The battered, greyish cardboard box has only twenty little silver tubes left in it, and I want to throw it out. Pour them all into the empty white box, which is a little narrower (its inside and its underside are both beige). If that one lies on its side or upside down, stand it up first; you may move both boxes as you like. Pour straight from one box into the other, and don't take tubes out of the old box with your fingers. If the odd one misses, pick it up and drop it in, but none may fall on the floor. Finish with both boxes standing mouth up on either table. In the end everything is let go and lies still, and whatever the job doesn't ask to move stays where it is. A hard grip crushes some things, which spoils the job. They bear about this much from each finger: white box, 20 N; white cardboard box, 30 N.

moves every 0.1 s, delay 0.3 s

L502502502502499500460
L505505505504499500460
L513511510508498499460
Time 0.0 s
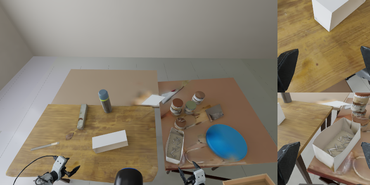C548 R561710308468527591594502533082e558723238 L403716313541560568587497450083e411703247

L520515515511498499460
L529522521515497499463
L536526525516497499480
L545528528514499500500e512533496
L549529528510500501500e511527500
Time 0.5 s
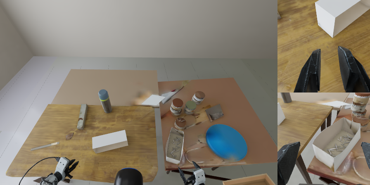C548 R561710308468527591594502533082e558723238 L406720317537551577589503455011e412710245

L551525525505502501500
L549521522503503501500
L537518514
L529515509
L517509505
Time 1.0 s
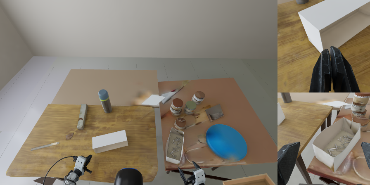C548 R561710308468527591594502533082e558723238 L423731328534537587591510461000e417723244

L512505503
L507502501
L506501500
L504500500
L504500500
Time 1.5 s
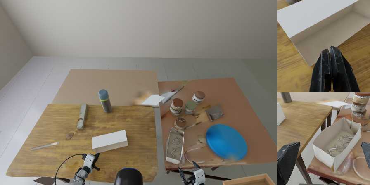C548 R561710308468527591594502533082e558723238 L431735332534537586591510460000e417726247

L504500500
L504499500
L504499500
L504499500
L505499500
L504499500
L504499500
L505499500
L504499500
L504499500
L504499500
L504499500
L504499500
L504499500
L503499500
L502500500
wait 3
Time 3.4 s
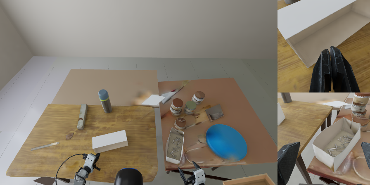C548 R561710308468527591594502533082e558723238 L432736332535537586591510459000e417727247

hold
L501500503
L501500506
L501501514
L500504520
L500506523
L500507524
L499504520
L498500516
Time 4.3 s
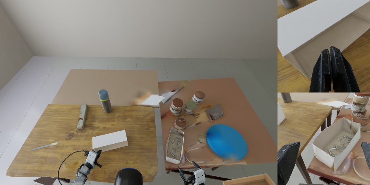C548 R561710308468527591594502533082e558723238 L434735337536536586590512458000e415727253

L496494513
L496489512
L495487515
L494487518
L493489521
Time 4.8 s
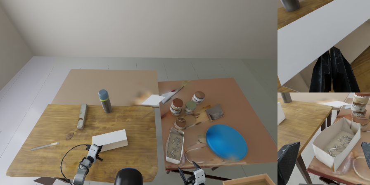C548 R561710308468527591594502533082e558723238 L434734345535537586590513458000e412727262

L492491522
L492493524
L492495524
L491498524
L490498525
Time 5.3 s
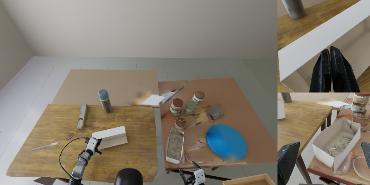C548 R561710308468527591594502533082e558723238 L432728354535537586590513458000e410722272

L490499522
L490498520
L491494512
L492489507
L494487501
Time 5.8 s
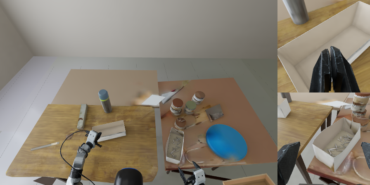C548 R561710308468527591594502533082e558723238 L431727364536538585590510457000e410719281

L496485498
L497487498
L499487499
L500490500
L500491500
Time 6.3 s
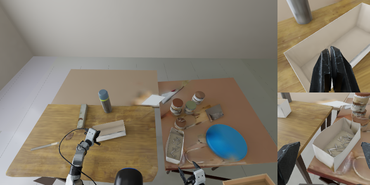C548 R561710308468527591594502533082e558723238 L428725366535540585590511458000e410717283

L499492500
L499491501
L499492501
L500492501
L499492501
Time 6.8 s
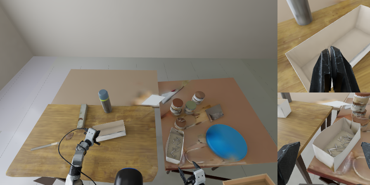C548 R561710308468527591594502533082e558723238 L428724366535540585590511458000e410717283

L499492501
L499492501
L499492501
L499492501
L500493501
L500495500
L499497500
L499498500
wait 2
R499501507498500500475 L497499496500501500540
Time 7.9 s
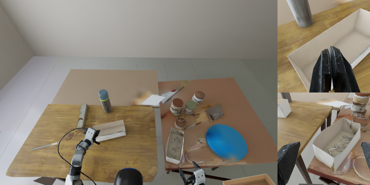C548 R561710308468527591594502533082e558723239 L428722366535538585590511458000e410716283

R499503513497499499475 L493498492500501499540
R497508526493498499486 L486495483500501498540
R497512535490498499500 L481492477501500497540
R501521542485502497500 L475488468501501496538
R506529543481505495500 L473485463502502495523
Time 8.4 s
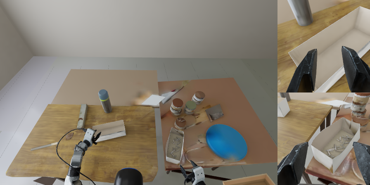C548 R561711312468529590594501533059e560721241 L426723364536539585590510457037e410716281

R513537537479509493500 L468480460503502495508
R518542531478512492500 L465480460503501496500
R519540522480513493500 L465483463503500497500
R517534518482511492500 L469486466502500497500
R512524512487508494500 L476492474
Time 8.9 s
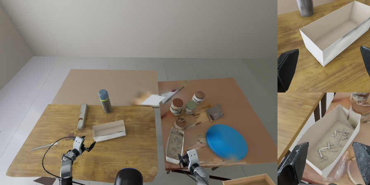C548 R563718328474549583596501529058e569715254 L417721350540538583589502455081e408715269

R509518508491506496500e503487510 L482495481
R505509504495503498500e502488502 L489499488
R501500504 L492502493499499499500
R499496504 L495503496
R499495504 L496504498
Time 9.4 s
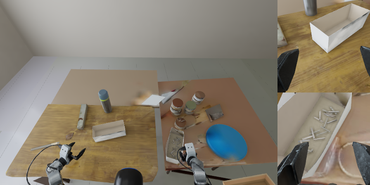C548 R570733335493571570599496514058e571710264 L405716337543534584589499455081e408715262

R499494503 L498504498
R499494503 L498504499
R499493503 L498504499
R499493503 L498505499
R499493503 L498505499
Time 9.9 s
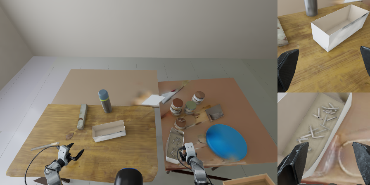C548 R571735335493572569599497513058e571708264 L403715336543533584589499455081e408714261

R499493503 L498505499
R499493503 L498505499
R499493503 L498505499
R499495502 L499504499
R500497501 L500503499
R500498501 L500502499
R500498501
R500498501
R500498501
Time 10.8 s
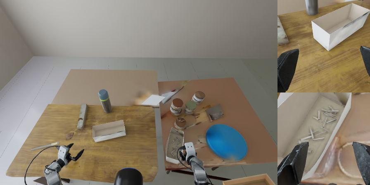C548 R570733335493571570599496514058e571708264 L403716335543534584589498455082e408714261

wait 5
R500503502
R500507504500501500500
R499515507
R499521508
R500525508499502500500
R501524507
R501520504499501499460
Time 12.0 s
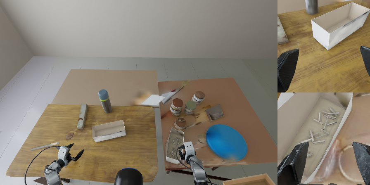C548 R570735337492570571599497514058e571709265 L403716335543534584589498455082e408714261

R501515501499501499460
R501509500500500499460
R501505500500500499475
R500505499499500500488
R501506497
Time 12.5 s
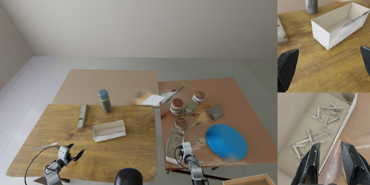C548 R570742340494571571599496512019e571713266 L403716335543534584589498455082e408714261

R501506497
R501506497
R501504497
R501501497
R501494497
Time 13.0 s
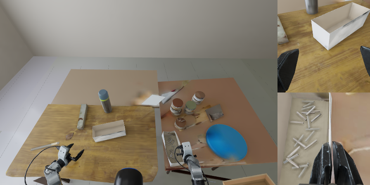C548 R569742340493569572599496513002e571713266 L403716335543534584589498455082e408714261

R502486497
R501478498
R499472500
R499476501
R500482500
R500490500
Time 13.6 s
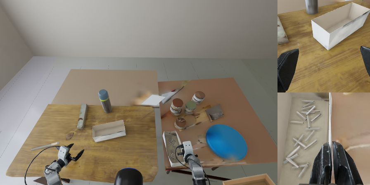C548 R570737339495572570599496512002e571711267 L403716335543534584589498455082e408714261

R499493501
R499496501e501493498
R500497501e501493497
R500497502
R498497503
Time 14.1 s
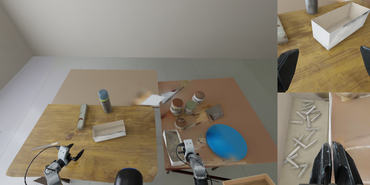C548 R570732339495572569599496512002e572707268 L403716335543534584589498455082e408714261

R500499502
R499499501
hold
hold
hold
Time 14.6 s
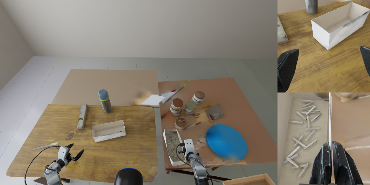C548 R570732339495571570599496512002e572705268 L403716335543534584589498455082e408714261

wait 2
R496497504502497498498
R493494506503495497498
R485489512505489493498
R480486516507486490498
R473482522509481487498
R469481525510478485498
R468480526510477484498
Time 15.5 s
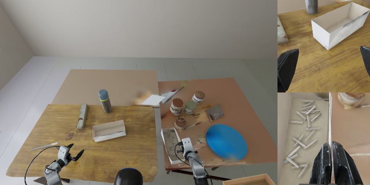C548 R566728342492568572598491520002e572704269 L403716335543534584589498455082e408714261

R468484525509477484498
R469486524509478484498
R471488524509478484498
R471486525509478484498
R472486526509478483498
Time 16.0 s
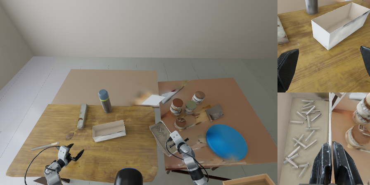C548 R553718353479559578584469545002e571698275 L403716335543534584589498455082e408714261

R472485527510479482498
R472485527510478482498
R469483526510479481498
R467482524510481480498
R461482519509486477498
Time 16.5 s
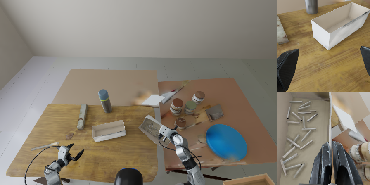C548 R535708365461552576550442565002e566697289 L403716335543534584589498455082e408714261

R457481515509489475498
R452480509509494472498
R450479506509497471498
R455482505508500473498
R459483505507501476498
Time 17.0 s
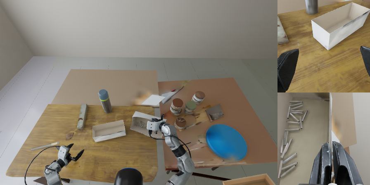C548 R516697373456554572510423563002e555692303 L403716335543534584589498455082e408714261

R474487506506503482498
R483490505505503486498
R495492505504503492498
R497493504504502495498
R500493503503502497498
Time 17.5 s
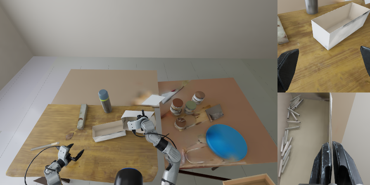C548 R495690374471559575479420556002e539682311 L403716335543534584589498455082e408714261

R499494502503502498498
R499493502503502499498
R500494502503501499498
R499493502503501499498
R499493502503501499498
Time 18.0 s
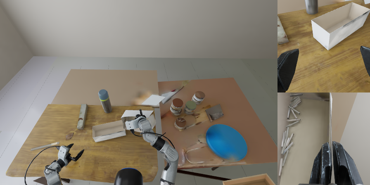C548 R494689375475560576475420555002e536681311 L403716335543534584589498455082e408714261

R500494502503501499498
R500493502503501499498
R500493502503501499498
R500494502503501499498
R500493502503501499498
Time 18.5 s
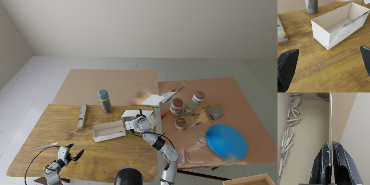C548 R494690375475560576475420555002e536681311 L403716335543534584589498455082e408714261

R500493502503502499498
R500493502503502499498
R500494502503502499498
R500493501503501499498
R500493501503501499498
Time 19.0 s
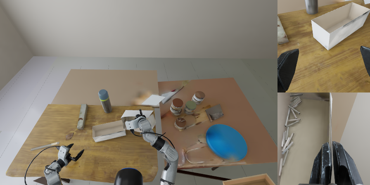C548 R494690375475560576475420555002e536681311 L403716335543534584589498455082e408714261

R499493501503501499498
R500494502503501499498
R500493502503501499498
R500493502503501499498
R500493502503501499498
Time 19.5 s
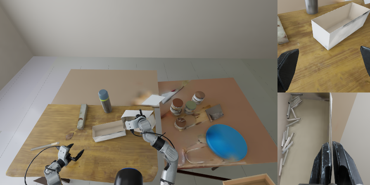C548 R494690375475560576476420555002e536681311 L403716335543534584589498455082e408714261

R500493502503501499498
R500493502503501499498
R500493502503502499498
R500493502503502499498
R497491502504501498498
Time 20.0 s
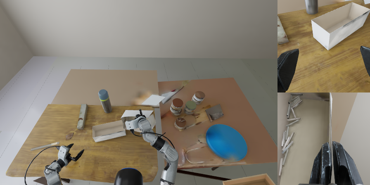C548 R494690375475560576475420555002e536681311 L403716335543534584589498455082e408714261

R492490502504501496498
R483486502505500491498
R478483502506501488498
R474480503507501485498
R474480505507501484498
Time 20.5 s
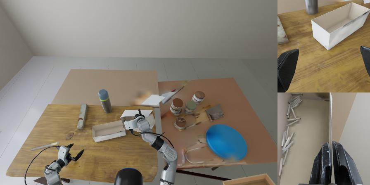C548 R492688375476560576473420554002e533680311 L403716335543534584589498455082e408714261

R476482505508501485498
R481484505509501486498
R483488505511500486498
R481491504513498486498
R480493504516497486498
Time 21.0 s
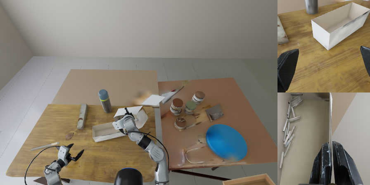C548 R477683374484559579455424547002e517675310 L403716335543534584589498455082e408714261

R480492503518496487498
R479493501519495487498
R480492500519495487498
R482495496519496487498
R485496493518497488498
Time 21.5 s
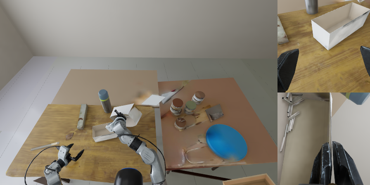C548 R467683375486549586439427531002e508675308 L403716335543534584589498455082e408714261

R489495490518498489498
R492495488518498491498
R493496487518498491498
R494496487517499491498
R494495487518500492498
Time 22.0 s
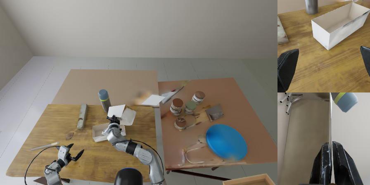C548 R458684371484533593426434511002e506677308 L403716335543534584589498455082e408714261

R493496486518499492498
R491498484519499492498
R492499484519499492498
R492501483520500492498
R493501484521500492498
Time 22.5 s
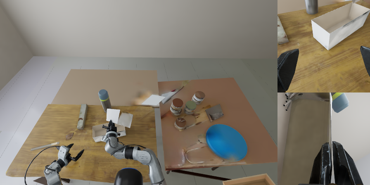C548 R454687364483518597417444496002e505678308 L403716335543534584589498455082e408714261

R491503483521500492498
R493502485521500493498
R493501486519500494498
R495499488518500494498
R497496492515500496498
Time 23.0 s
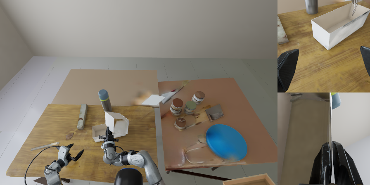C548 R450693356483499598411458484002e499681306 L403716335543534584589498455082e408714261

R499493496513500498498
R499491499509500500498
R500490500507500500498
R500491501506500500498
R500491501506500500498
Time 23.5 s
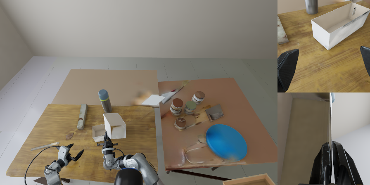C548 R448696352481486597408467477002e494685304 L403716335543534584589498455082e408714261

R500491500506500500498
R500491500505500501498
R500491500505500501498
R499491500505500501498
R499491500505500500498
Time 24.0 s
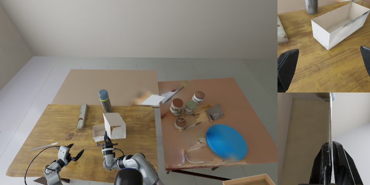C548 R448696352481485597408468477002e494685304 L403716335543534584589498455082e408714261

R500491501505500500498
R500491501505500500498
R500491501505500501498
R500491501505500501498
R500491501505500501498
R500491501505500501498
R500491501505500501498
R500493500504500500498
R500496500
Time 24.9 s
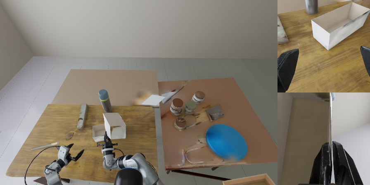C548 R448696352482484597408468477002e494685304 L403716335543534584589498455082e408714261

hold
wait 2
R503497501498499501498
R505495501496499503498
R511491502489497508498
R514489501483496511498
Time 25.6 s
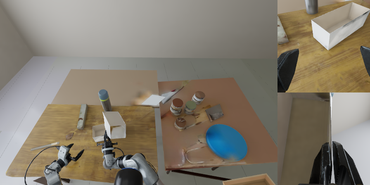C548 R448694352482481596408468476002e495684304 L403716335543534584589498455082e408714261

R521485503476496515498
R520485501473494516498
R519484499471492518498
R517484498471491518498
R516483496471491518498
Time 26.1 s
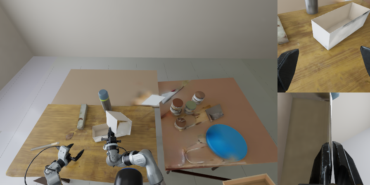C548 R455689354482494598413454481002e502678307 L403716335543534584589498455082e408714261

R515481495472491518498
R515486493472491519498
R515491492472491519498
R515504491472492519498
R515511490472493519498
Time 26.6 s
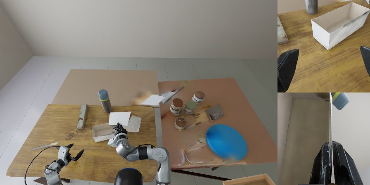C548 R468682357473532591432427505002e524674310 L403716335543534584589498455082e408714261

R515521487472494519498
R514525485472494518498
R514526484473495518498
R514525485473495518498
R514524485474496518498
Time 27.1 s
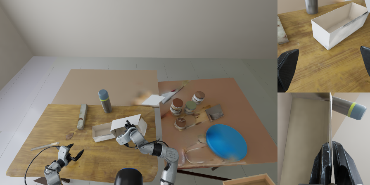C548 R478689356458558570453420537002e537681311 L403716335543534584589498455082e408714261

R512522485474498518498
R512522487474502516498
R511521488474504515498
R512522490474507513498
R511522490473509513498
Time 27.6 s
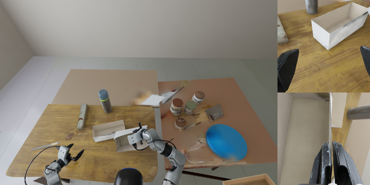C548 R488705353443570542473435571002e547693310 L403716335543534584589498455082e408714261

R511522491473510512498
R511522491473511512498
R509521492476509511498
R507521492478508510498
R503517493485505508498
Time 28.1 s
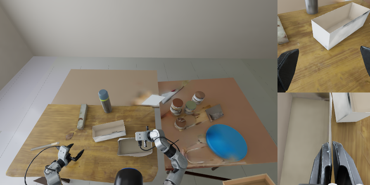C548 R495718350437574524493464593002e551701308 L403716335543534584589498455082e408714261

R499515494489503507498
R496510496495500506498
R493506497499498505498
R493500497502497504498
R493499496501497503498
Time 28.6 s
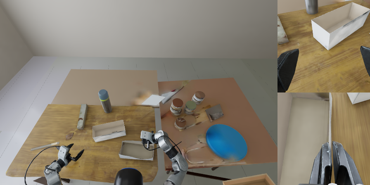C548 R501731348433573511511496599002e553707306 L403716335543534584589498455082e408714261

R493497496501497503531
R493497496501497502531
R493495496501497502522
R493494497502497502500
R493493497502497503500
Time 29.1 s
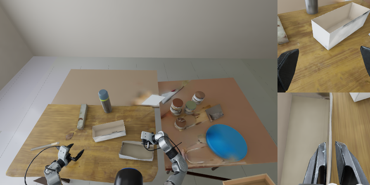C548 R501734349431572510512498599010e553709305 L403716335543534584589498455082e408714261

R493493497502497503500
R493493497502497503500
R494491497502497503500
R494489497502497503500
R497481497501498503500
R499474497501498503500
R501465496502498508500
R502462496502498512500
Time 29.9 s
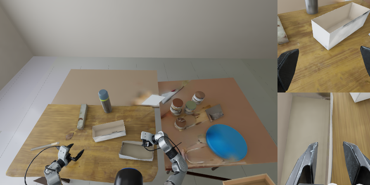C548 R501735348431572510512498599032e553709305 L403716335543534584589498455082e408714261

R503461496503498517500
R503464496503498520500
R503470496503498518500
R502474497504498515500
R500482497503498510500
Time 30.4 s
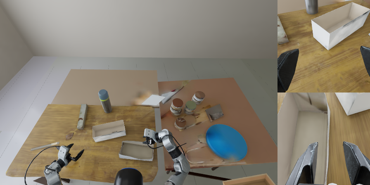C548 R503722348423562511512497599032e555706304 L403716335543534584589498455082e408714261

R498487497503498507500
R498491497502498504500
R498492497502498503500
R497493496501498502500
R497494496501498502500
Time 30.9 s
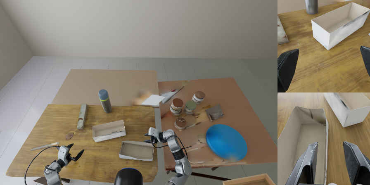C548 R504716348414550513513497599032e557708302 L403716335543534584589498455082e408714261

R498494497
R498494497501498502500
R497494497501498502500
R497494497502498502500
R497494496502498502500
R497494496502498502500
R497494496501498502500
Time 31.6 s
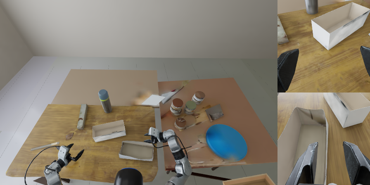C548 R504716348414549513513497599032e557708302 L403716335543534584589498455082e408714261

R497494497501498502500
R497494497
R497494497
R497494497501498502500
R497494497501498502500
R497494497501498502500
R497494496502498502500
R497494496502498502500
R497494497
R498495498
R498496498
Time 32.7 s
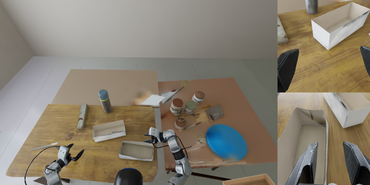C548 R504716348414549513513497599032e557708302 L403716335543534584589498455082e408714261

R498496498
R498496498
R498496498
R498496498
R499496498
R499497499
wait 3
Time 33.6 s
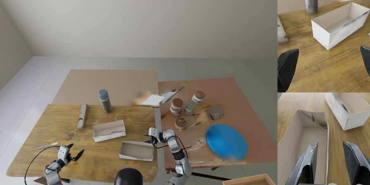C548 R504715347413548512512496599032e557708301 L403716335543534584589498455082e408714261

hold
hold
hold
hold
hold
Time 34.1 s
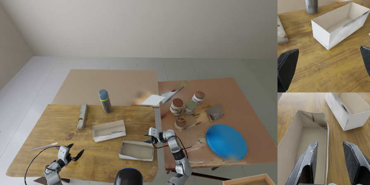C548 R504715347413548512512496599032e557708301 L403716335543534584589498455082e408714261

done
